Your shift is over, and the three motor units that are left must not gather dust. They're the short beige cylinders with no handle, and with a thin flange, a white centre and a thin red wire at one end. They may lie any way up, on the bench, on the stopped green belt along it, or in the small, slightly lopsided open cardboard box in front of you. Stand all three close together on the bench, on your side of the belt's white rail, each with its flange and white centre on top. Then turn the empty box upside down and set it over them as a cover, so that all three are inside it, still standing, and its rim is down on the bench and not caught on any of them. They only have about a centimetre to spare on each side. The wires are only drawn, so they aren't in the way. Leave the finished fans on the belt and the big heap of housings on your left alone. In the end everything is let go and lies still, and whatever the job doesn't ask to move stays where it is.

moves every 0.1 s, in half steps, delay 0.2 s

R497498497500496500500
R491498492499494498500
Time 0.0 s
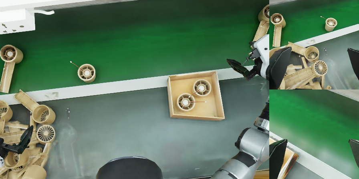C577 R577691322453561564582502558082e573665253 L428670269524559577596496473082e427651193

R470494474498478494500
R450486458499462492500
R428476442501446489494
R413474430500436487494
R406480421500430487489e525486467
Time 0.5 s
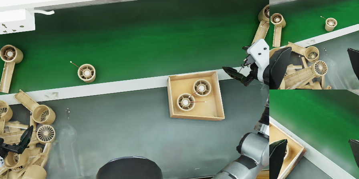C577 R570691314445565552569501573080e575667249 L428670269524559577596496473082e427651193

R406488420498426488492e522478472
R406510420496426489492
R407528423494426489495
R430546437496436489500
R445556449497444491500
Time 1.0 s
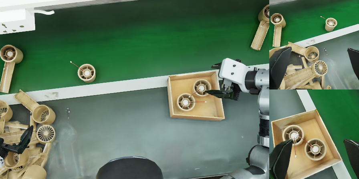C577 R552691299434572519526498597067e579666244 L428670269524559577596496473082e427651193

R463552466500458494500
R476542478501468496500
R489524491501482497500
R495512497501492497500
Re504484501
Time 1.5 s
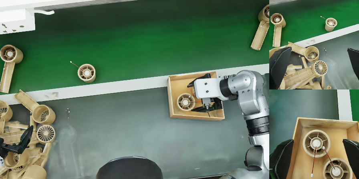C577 R541703289437577492489500599065e578667245 L428670269524559577596496473082e427651193

R499498504e504482501
R499494503
R499494504
R500492506
R500492506
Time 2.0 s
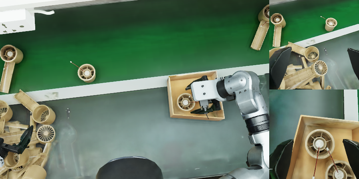C577 R541704288438578490486501599065e578666246 L428670269524559577596496473082e427651193

R501492508
R500492506
R503492508
R500492506
R500492506
R500492506
R500492506
R500492506
R500492506
R500492506
R500492506
R502492506
R502492506
R501496504
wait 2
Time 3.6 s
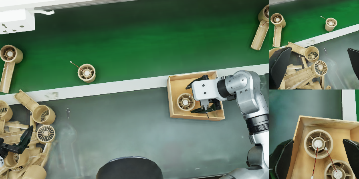C577 R541703289437578492487501599065e578666246 L428670269524559577596496473082e427651193

hold
R501504502
R501510502
R501532504
R503552503
R504564499e493510504
R506564498e494508506
R503552495
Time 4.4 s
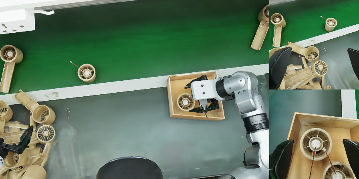C577 R541710290437577493488499599065e577668246 L428670269524559577596496473082e427651193

R501544496
R501528496
R503520495
R503512495497500499460
R500510494497500499460
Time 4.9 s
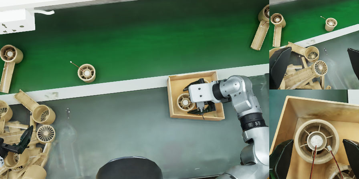C577 R541717290437577493488499599065e575670247 L428670269524559577596496473082e427651193

R500508494497500499460e503494501
R500508494497500499460
R500508494497500499460
R500508494
R500508494
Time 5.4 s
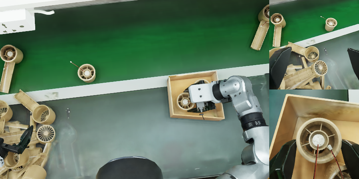C577 R542717290437577493488499599055e575669248 L428670269524559577596496473082e427651193

R500508494
R500508494
R500508494
R501508496
R501506496
R501506496
R498500494 L501500502502502499500
R498492494 L499502504506504498500
R495458491496496501490 L497504511518514498500
R491424492499492503490 L497508518528524497500
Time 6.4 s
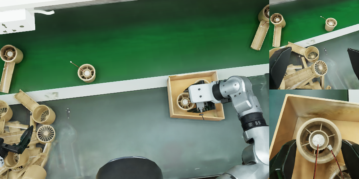C577 R542717290437578493488499599055e576668247 L428670269524559577596496473082e427652193

R466406482501488502490 L497512528540534495500
R441406469501484504490 L498516532546540493500
R411436447499482503490e506452498 L498522532550544492500
R391460437499480503490e498466507 L498526532549544494500
R382496425496480501490 L508536535537542498500
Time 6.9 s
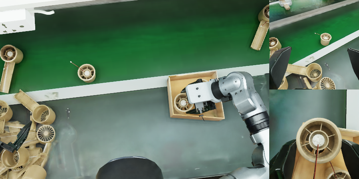C577 R533700285438578488479499598055e578661247 L428670276547529583586503450082e426659196

R386520424496482501490 L513548538524536503500
R405542437498484501490 L532568546496528514500
R424556449499486498490 L547584554475522521500
R450556470501490497490 L564600561454514532500
R466550482503492497490 L570608565443508538500
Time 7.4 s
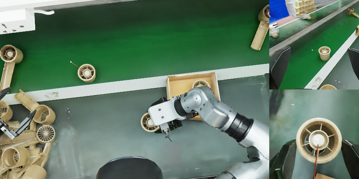C577 R511703271439576478467501594055e575661251 L432676286566516573571516432082e423665210

R483532493 L571618563434506543500
R493518498 L571624561432506544500
R498508501 L559624550438502542500
L544614542448500540500
L525584532464498531500
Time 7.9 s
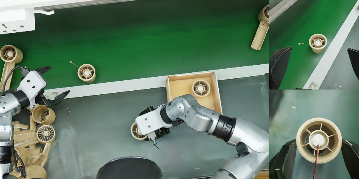C577 R505711267441577475463501593055e571667254 L450695303564555554561507421082e425667231

L515558527476498523500
L503530516487498513500
L501510510496500508500
L497496505
L502488506
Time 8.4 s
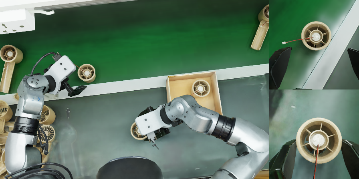C577 R505711267441577476463501593055e571667254 L456712309552577538561498421082e434671246

L502486506
L502486506
L502486506
L502486506
L502486506
L502486506
L502488506
L499492504
L499496503
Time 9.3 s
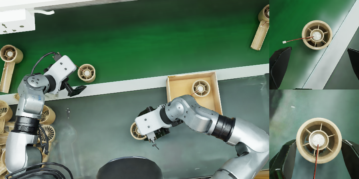C577 R505711267441577476463501593055e571667254 L457711310552577538561499420082e434671246

hold
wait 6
R500506500501500502490
R503512501503500503490
R503522503
R503528503505500503490
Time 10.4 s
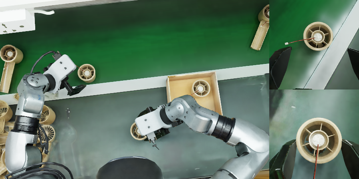C577 R505712267441577476462500593055e571668254 L456710310552576539560500420082e434671247

R503528501
R502522499
R500514500
R502510499
R502506499499500498514
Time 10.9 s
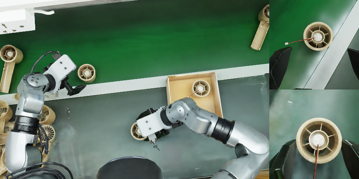C577 R505716267439576478462497593055e571670253 L456710310552576539560500420082e434671247

R502504499499500498514
R502502499499500498511
hold
hold
hold
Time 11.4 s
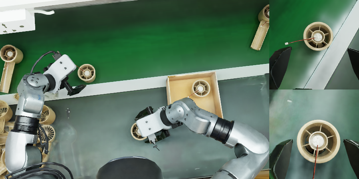C577 R505717267439576478462497593067e571670253 L456710310552576539560500420082e434671247

hold
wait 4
R505496503
R508492506
R528474514500506500500
R546456525499510498500
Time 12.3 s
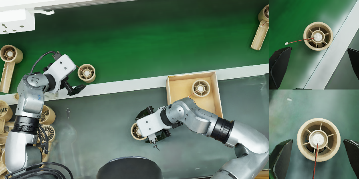C577 R506717268440577478462497593067e572669252 L456710310551576539560500420082e434671247

R569448536498520494500
R580450543497528491500
R595460557497540486500
R600470561496546482500
R606478566497552480500
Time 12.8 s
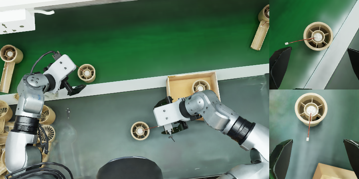C577 R521709275443581486476499597067e577660248 L456710310551576539560500420082e434671246

R609480569497556478500
R610482571499556477500
R610484571499556477500
R597496563499548477500
R585508552497542480500
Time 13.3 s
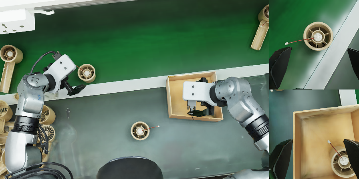C577 R546704291457590506517502598067e579654245 L456710310551576539560500420082e434671246

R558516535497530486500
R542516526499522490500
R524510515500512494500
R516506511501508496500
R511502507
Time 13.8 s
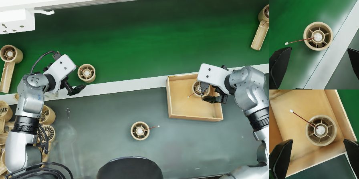C577 R557706298468594512537501593067e578654248 L456710310551576539560500420082e434671246

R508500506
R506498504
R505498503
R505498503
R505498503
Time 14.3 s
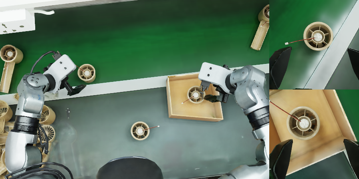C577 R558707299469594512538501592067e577655249 L456710310551576539560500420082e434671246

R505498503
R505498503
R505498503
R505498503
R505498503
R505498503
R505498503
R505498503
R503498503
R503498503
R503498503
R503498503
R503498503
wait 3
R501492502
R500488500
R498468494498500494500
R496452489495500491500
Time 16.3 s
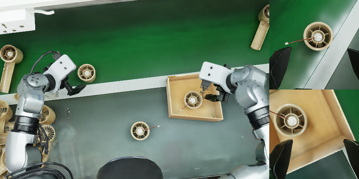C577 R558706299470594513539500592067e577654249 L456710310551576539560500420082e434671246

R482462477491500478500
R469486464483502468500
R461516460481502462500
R462536462480504460500
R475542470485504469500
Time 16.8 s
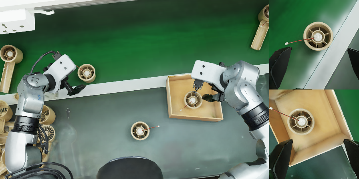C577 R552699296485599507537499593067e575651252 L456710310551576539560500420082e434671246

R487538479490504476500
R498526488495504485500e484496516
R498514494499502492500e489488510
R499508492
R501508491
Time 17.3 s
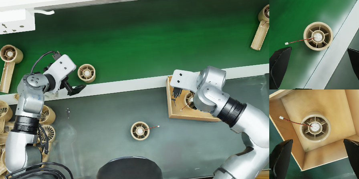C577 R548705292500600501538499593067e569652258 L456710310551576539560500420082e434671246

R501502496
hold
hold
hold
hold
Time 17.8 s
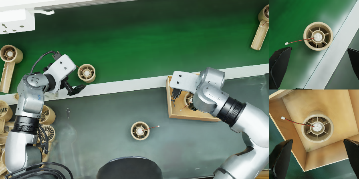C577 R548706291501600500539500592067e569652259 L456710310551576539560500420082e434671246

R502506499
R502512499
R502532499
R500546500
R496552501
R497548503
R497540503
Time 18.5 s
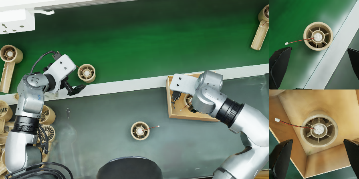C577 R549712290502600499539500592067e569654259 L456710310551576539560500420082e434671246

R497530503
R497518503
R497512503
R496506501500500500460
R498504501498500501460
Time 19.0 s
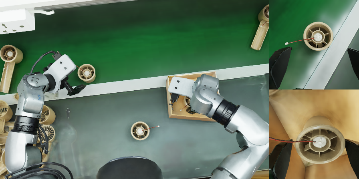C577 R549719291501600499539500592067e568659259 L456710310551576539560500420082e434671246

R500502500500500500460
R500502500500500500460
R500502500500500500460
hold
hold
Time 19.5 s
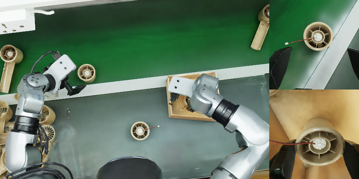C577 R548719291501600499540501592056e568659259 L456710310551576539560500420082e434671246

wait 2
R500496500
R499488498
R497456499501498502490
R496426501501496504490
R484414497502490512490
R473420490503484520490
R456440489504472532490
R441454492508462542490
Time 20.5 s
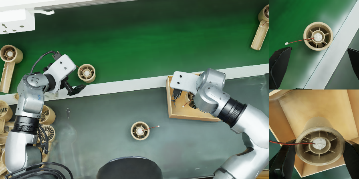C577 R548706292497600502537500593056e570653258 L456710310551576539560500420082e434671246

R422470492509452541490
R413476491512446536490
R402486490513438521490
R399492487512434511490
R408506489513436494490
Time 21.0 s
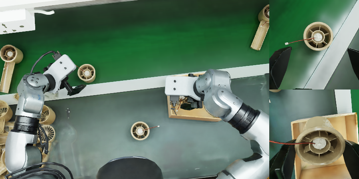C577 R531699289469595501502500600056e571651256 L456710310551576539560500420082e434671246

R423518490511440484490
R438534491511446471490
R451544493511450463490
R467552496510462461490
R478554497509470463490
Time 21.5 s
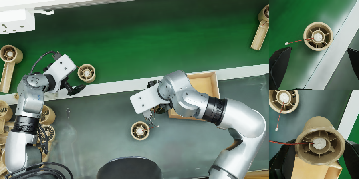C577 R513702287479598497459494591056e561653264 L456710310551576539560500420082e434671246

R489546497508480474490e451494516
R495536497506486481490e463492510
R499522496503494489490
R498514494500496494490
hold
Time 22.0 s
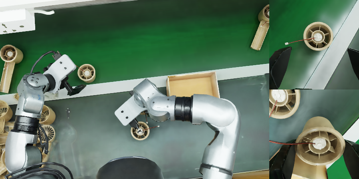C577 R508712286500600501440500580056e548654270 L456710310551576539560500420082e434671246

hold
hold
hold
hold
hold
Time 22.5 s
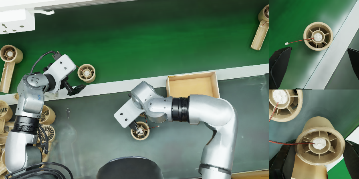C577 R508713285502600501439501579056e547654270 L456710310551576539560500420082e434671246

hold
R501506496
R500514494
R499526490
R499536485
R501532489
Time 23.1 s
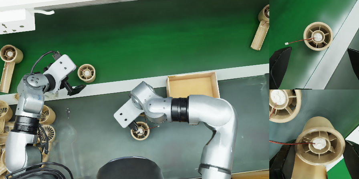C577 R507714285502600501439500579056e547654270 L456710310551576539560500420082e434671246

R503524497
R502514499
R502510499
R500506500500500500514
R502504499500500500513
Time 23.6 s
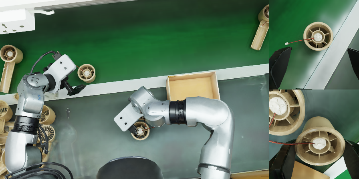C577 R507719283502600500439501579056e546657270 L456710310551576539560500420082e434671246

R502504499500500500510
hold
R503504501
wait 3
R501504497
R502502499
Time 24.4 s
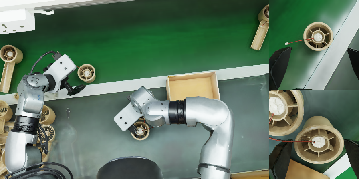C577 R507720284502600500439501580067e546658270 L456710310551576539560500420082e434671247

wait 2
L503502501498496501500
L505504503497494503500
L510510505492486507500
L513514506489478512500
L513520506485472513500
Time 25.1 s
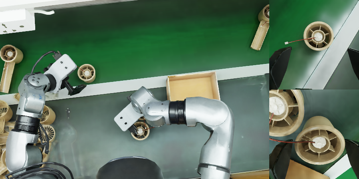C577 R507720283502600500440501580067e546658270 L457711311549578539563500423082e435671248

L513520506484472514500
L513524508487476511500
L509530509489478510500
L508538512492484507500
L510538518496490506500
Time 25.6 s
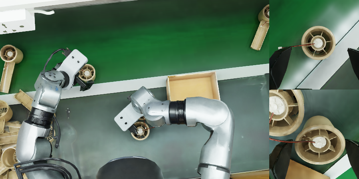C577 R508720284502600500440501580067e546658270 L461716313534586539576499435082e440672252

L504534518
L501528515
L499518509
L500510506
L499504503501502502460
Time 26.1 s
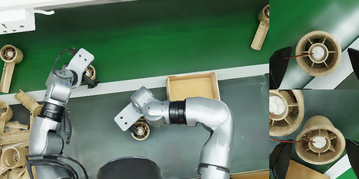C577 R508720284502600500440501580067e546658270 L463722315532587538579498439082e445674255

L501502502501502502460
L501500502501502502460
L501500502501502502460
L501500502501502502460
L502500499501502502460
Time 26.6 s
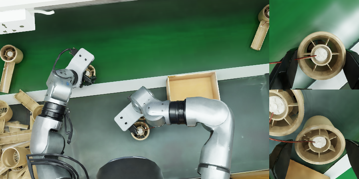C577 R508720284502600500440501580067e546658270 L463723316531587539579499439056e446674256

hold
hold
hold
hold
hold
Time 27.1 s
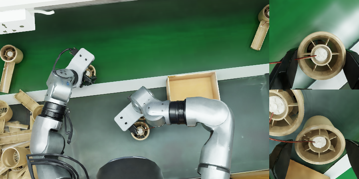C577 R508720284502600500440501580067e546658270 L463723316531587539579499439056e446674256

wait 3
R500492500501502502500 L500494500500502500490
R500486500502502506500 L501488497500504500490
R497456505506506519500 L510460486500520500490
R495430510508512531500 L522434476502534499490
R496412527513518546512 L542426450502552499490
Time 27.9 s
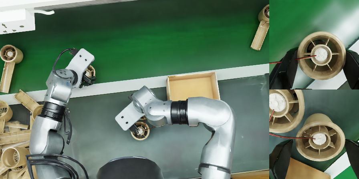C577 R508718284499600502441498580067e549657269 L463722315532587538577499437056e445673255

R494406538516518556512 L560434427499562498490
R497408554519520563509 L576452405499572498490
R494410563520520567500 L585468396499574496490
R494416565519518563500 L589488388499576496490
R496418565520518559500 L587500387499574496490
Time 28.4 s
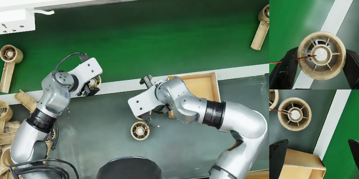C577 R511700295463591518465468588081e565654262 L473708300544587521541501409056e437668251

R496434550517512545500 L577514401499566496490
R496448537513510534500 L567522417499558498490
R494466521507504521500 L549526444499542498490
R496478512504504513500 L534524461499530498490
R497488505503502508500 L518516479499516498490
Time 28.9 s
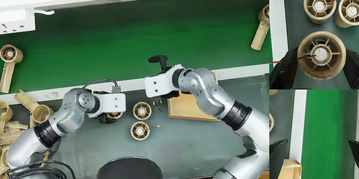C577 R512689305441575532485452586081e571655257 L488711280550587498497500400056e435669249

R498492501 L511508490499510498490
R497494499 L507502496
R496494499 L504502499
R496494499
R497494499
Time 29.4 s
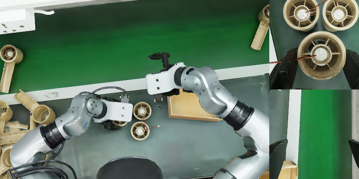C577 R512687306439572534489450586081e572655256 L492713276549587493486500401056e436671249

R497494499
R496494499
R496494499
R496494499
R496494499
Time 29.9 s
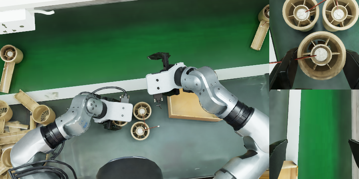C577 R512687306439572534489450586081e572655256 L492714276549587492486499401056e437671249

R496494499
R497496499
hold
hold
hold
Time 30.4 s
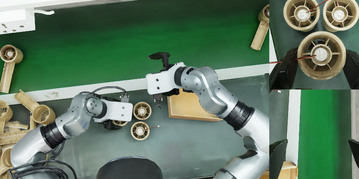C577 R512687306439572534489450586081e572655256 L492714277550586492486499401056e437672249

hold
L502504499
L506508498
L509520497
L509530497
L508532497
L504528501
L503522501
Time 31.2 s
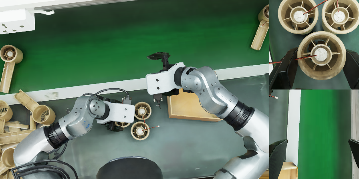C577 R511687306438571534489450586081e572655256 L494717276550586491486498401056e438674249

L500516500
L500510500
L500506500
L500504500500500500514
L499504498500500500513
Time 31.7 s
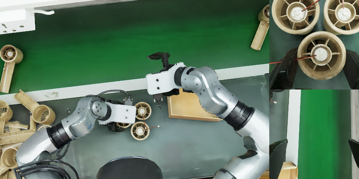C577 R512687306439571534489450586081e572655256 L494721276550586492486499401056e438676249

L499502498500500500511
hold
hold
hold
hold
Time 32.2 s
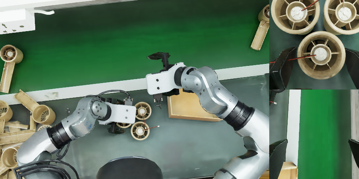C577 R512687306439571534489450586081e572654256 L494721276550586492486499401067e438675249

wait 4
R504496501 L498496501
R509494501500502500500 L498490501
R531482504500510500500 L503464503
R551472506498518501500 L510440505501500496500
R573458510498526501500 L539434504499498490500
R582452511498530501500 L566442501497496486500
R590446512498534501500 L602454502496496482486
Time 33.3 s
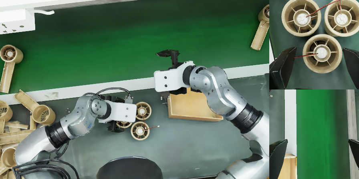C577 R519683307442571539496450586081e574652252 L495715277551586493486500401067e440674251

R592446511499534503500 L616466508496494482486
R588452511499532503500 L625474509496492480481
R579456510499528503500 L623480514498490482488
R559468508496522501500 L612488513499490484491
R547476508498518501500 L601496513500492487500
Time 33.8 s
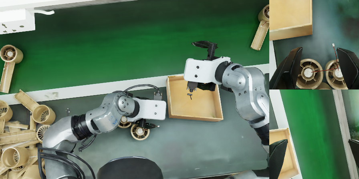C577 R539671310453571552517449584081e579644243 L521706276563577491487499401048e455676259

R527486506498512501500 L574506513499492492500
R518492504500508500500 L555508513500496494500
R509496503 L530506509
R507498502 L518504504
R505500503 L508500504
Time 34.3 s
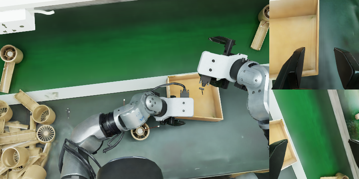C577 R546667311458572556525450583081e579642241 L540706277570571492491497400042e470678260

R505500503 L506498500
R504500501 L504496501
R504500501 L504496499
L504496499
L504496499
L504496499
L504496499
L504496499
L504496499
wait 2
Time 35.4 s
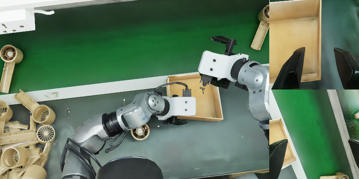C577 R547667311458571556526450583081e579642241 L540706278570571492491498400042e472678260

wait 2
L506504498
L509510497
L520522497
L528534497
L535540497
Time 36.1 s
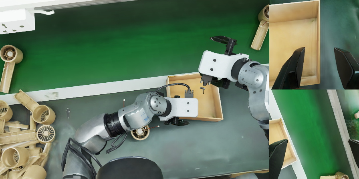C577 R547667311458571556526450583081e579642241 L543708277570571492490499401042e474679259

L532542500
L526536502
L520530502
L511520501
L504514501
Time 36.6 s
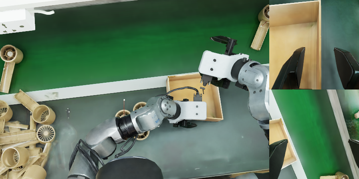C577 R547667311458571556526450583081e579642241 L549714276570571492490499401042e479681257

L502508499500500500460
L501504497500500500460
L501504497500500500473
L501504497498500501493
L499504496
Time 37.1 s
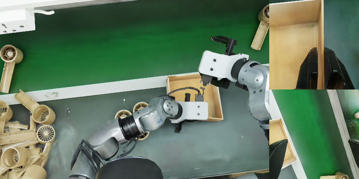C577 R547667311459572556526450583081e579642241 L550716277570571493490500400004e480681257

L499504496
L499504496
L499504496
L499504496
L499504496
L499504496
L499504496
L497504499
L497504499
L497504499
L497504499
L497504499
L499504498
L497496499501500502497
L497490499503502503497
L494456502515510508497
L491426505524516509497
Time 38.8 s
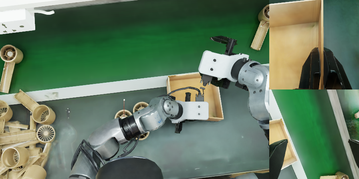C577 R547667311459572556526450583081e579642241 L551716277569572493491500400004e480680257

L479412520540526512497
L463420527543530515497
L436446549551534519497
L419468561555538520497
R495498497499498503500 L405484563558540521497
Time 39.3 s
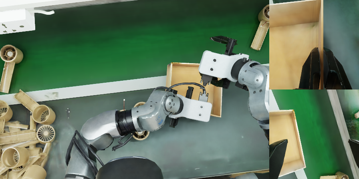C577 R547667311459572556526450583081e579642241 L542701282559581502472522407004e474669262

R490498495497498503500 L402486560560544522497
R462492481489496512500 L396486549562544522497
R435488469484492520500 L393486540562546522497
R402486452474488530500 L392486530560546522497
R386490443470486535500 L392486525560546522497
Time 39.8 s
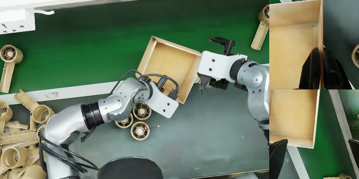C577 R542666308454572552527456586081e579643243 L516700296546586523443548434004e454662261

R377500435465486539500 L392484523562546522497
R377508435465486539500 L391484519562546522497
R386516443467488534500 L394484504560548522497
R397522450472488530500 L396484492558546523497
R423524465480492523500 L411484479553542520497
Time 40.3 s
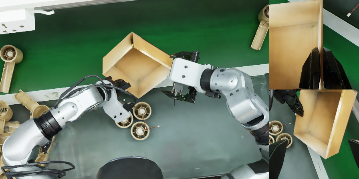C577 R519667297432567531527483595081e576645249 L490699301540580544420554473004e436659250

R441520475487494517500 L422482473551538519497
R464508487493496511500 L446482476540532514497
R479502492496496506500 L462482481533524510497
R490500495 L482484491520516504497
R492500496 L489486499513508502497
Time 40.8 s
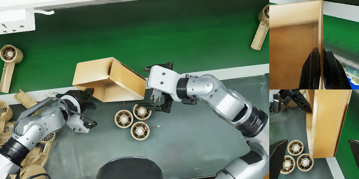C577 R504672291422560519524500597081e573650255 L469699295542568560411543514004e425655233

R495500497 L499486504508504497497
R495500497 L497490503
R495498497 L499490504
R495498497 L497490505
R495498497 L497490505
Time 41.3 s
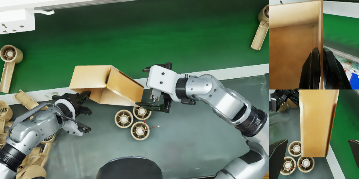C577 R504672291422559519524500597081e573651255 L468698295543567561411541519004e424654230

R495498497 L497490505
R495498497 L497490505
R495498497 L497490505
R495498497 L499492504
R495498497 L499494503
R497498499
hold
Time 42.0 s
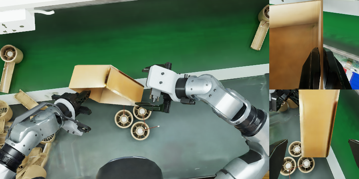C577 R504672291422559519523500597081e572651255 L468697295544565561411541520004e424654229

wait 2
R494504500
R488508502
R474518504
R463526508
R460532511
R465532514
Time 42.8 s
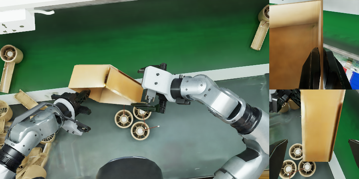C577 R500674291421559517522501598081e571652257 L468697295544565562411541520004e424654229

R473524513
R476518510
R485510507
R491504505
R497500505503500501460
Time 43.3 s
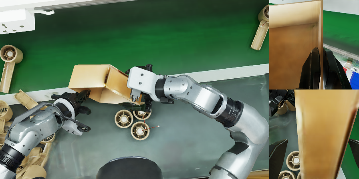C577 R493680292421559517522502597081e565656262 L467697295544565562411541520004e424654229

R499498503503500501460
R498498501501500502460
R497498499501500502460
R497498499501500502460
R499498498501500502460
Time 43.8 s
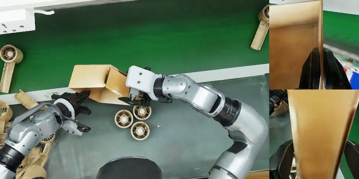C577 R492680293421559518524501597061e565657262 L468697295544565562411541520004e424654229

hold
hold
hold
hold
L500500500500500500537
L500500500500500500537
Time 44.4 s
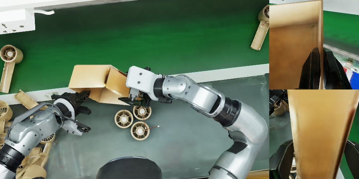C577 R492680293421559519524501597061e565657262 L468697295544565562411541520004e424654229

L501502497498502501527
L501502497498502501508
hold
hold
hold
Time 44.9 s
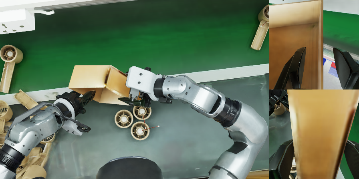C577 R492680293421559519524501597061e565657262 L468697295544565562411541520039e424654229

L497498492
L495494485
L485486463
L479480444499498496500
L473482444491490486506
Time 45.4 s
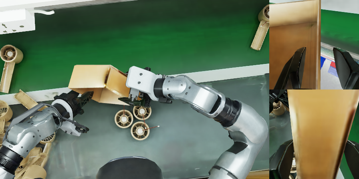C577 R492680293421558519524501597061e565657262 L466696294543565562411541520039e424652227

L477484455485484475506
R501498502502498499490 L474492473477474463511
R502498506506496498490 L466500482470466455508
R506492519519488500490 L461504490466458448512
R512488530534484499490 L455504492465456446509
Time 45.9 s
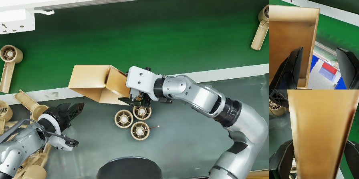C577 R492680293421558518523501597061e565657262 L460692284546564562417555505049e424646216

R520484534548476499490 L453502492465456446512
R525486525554470499490 L453500492466454448509
R532490506561466499490 L453500492466454448512
R534492487563464500490 L453502492466456448508
R532496468565464499490 L458502493472460453510
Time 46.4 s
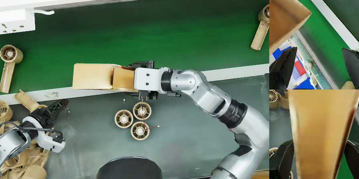C577 R497677298416551521505470595061e570657257 L449692283551560562453579461069e424645215

R528494457566460501490 L465500495474466460507
R523506450566460501490 L473500494480474471506
R519514449568460503490 L478500497484480478500
R514524447566460503490 L485504494491488486500
R512532448566462503490 L490504495493492492500
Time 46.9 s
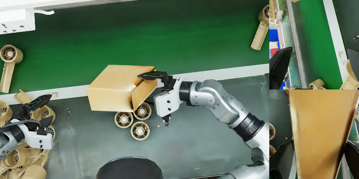C577 R505679291411542520483430569061e578660247 L442692282552557563486579440080e424645215

R513540449564462502490 L494506496494496496500
R515546449564464502490 L496506495
R514546453558466502490 L496506495
R513548458552468499490e497548478 L496506495
R509538470542476501490e494544483 L496506495
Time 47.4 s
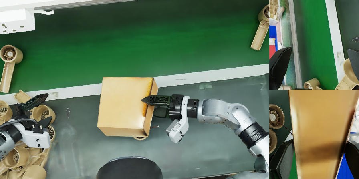C577 R508686281406532513472408527061e580664242 L442692282553556564491579439080e424646215

R508532479532482500490 L496506495
R505520490519490500490 L496506495
R502512493509496501490 L496506495
R501506496 L496506495
R499500496 L497504497
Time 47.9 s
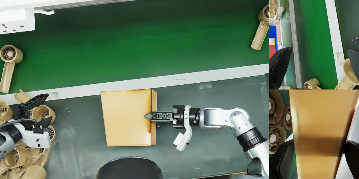C577 R509693275405530506469405497061e579671239 L442692282553556564491579439080e424646215

R495498497 L497502497
R497498497
R497500497
R497500497
R497500497
R497498497
R497498497
R497498497
R497498497
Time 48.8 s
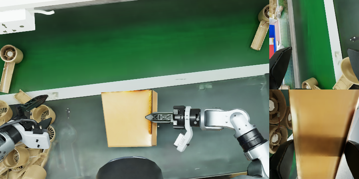C577 R510694275405531506469405495061e579672238 L441692282553557563491578438080e424646215

R497498497
R497498497
hold
hold
hold
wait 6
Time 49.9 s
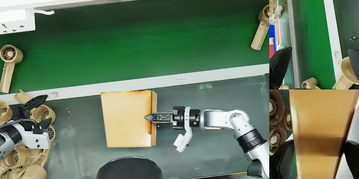C577 R509694274405530506470405496061e579672238 L441692282553557563491578438080e424646215

R498502501
R496504501500502500490
R494512502500506500490
R492522503500510500490
R494532502502506499490
R497538505
R501542504
R503548501
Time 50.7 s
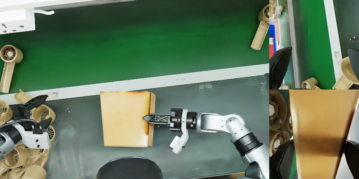C577 R508698275404527510472404498061e579675236 L441692282553557563491578438080e424646215

R502542499
R503538497
R503528497
R501524497
R499516498
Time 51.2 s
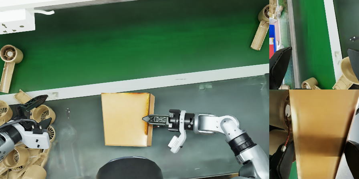C577 R508705275405528511472404498061e577679236 L441692282553557563491578438080e424646215

R501512497
R499506498
R499506498
R499504498
R499504498
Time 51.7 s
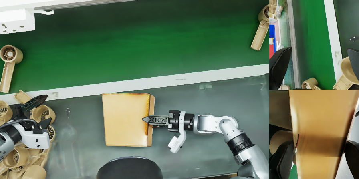C577 R508707275405528511471404498061e576680236 L441692282553557563491578438080e424646215

hold
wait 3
R500508500499500498514
R500512500
R501520502496500495509
R499526504496502493500
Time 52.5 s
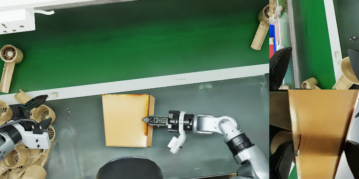C577 R508708275405528511472404498072e576680236 L441692282553557563491578438080e424646215

R499528504493502492506
R501532504493502492506
R507528502494502489507
R511524501496502489505
R519514500497500486500
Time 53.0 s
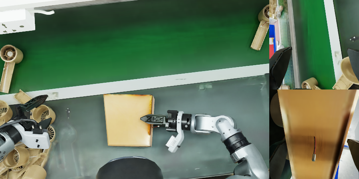C577 R508713275406532511468405503079e575681237 L441692282553557563491578438080e424646215

R527510497496500482500
R533500498497500484500
R535490497498500488500
R541472497500500494500
R545456496
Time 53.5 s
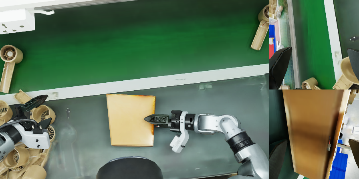C577 R513714275410542510458409504081e577677237 L441692282553557563491578438080e424646215

R537444496
R527438497
R515454499
R511472501
R505488503
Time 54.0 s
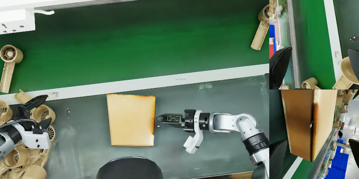C577 R520705274410543510457410504081e581670235 L441692282553557563491578438080e424646215

R507496502
R504500501
R505500503
R505500503
R505502503
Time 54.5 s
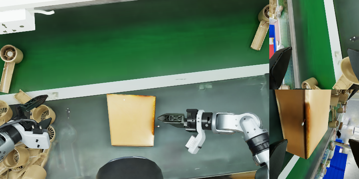C577 R521703274410542510458409504081e582668235 L441692282553557563491578438080e424646215

R506502504
R506502504
R506502504
R506502504
R506502504
R505500503
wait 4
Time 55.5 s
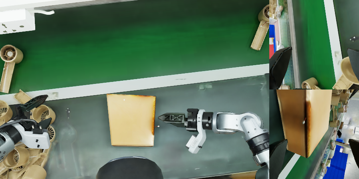C577 R521703274410543510457410504081e582668235 L441692282553557563491578438080e424646215

hold
hold
hold
hold
hold
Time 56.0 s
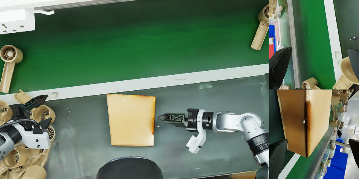C577 R521703274410543510457410504081e582668235 L441692282553557563491578438080e424646215

hold
hold
hold
hold
hold
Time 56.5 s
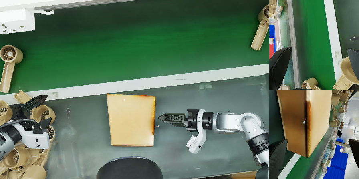C577 R521703274410543510457410504081e582668235 L441692282553557563491578438080e424646215

done
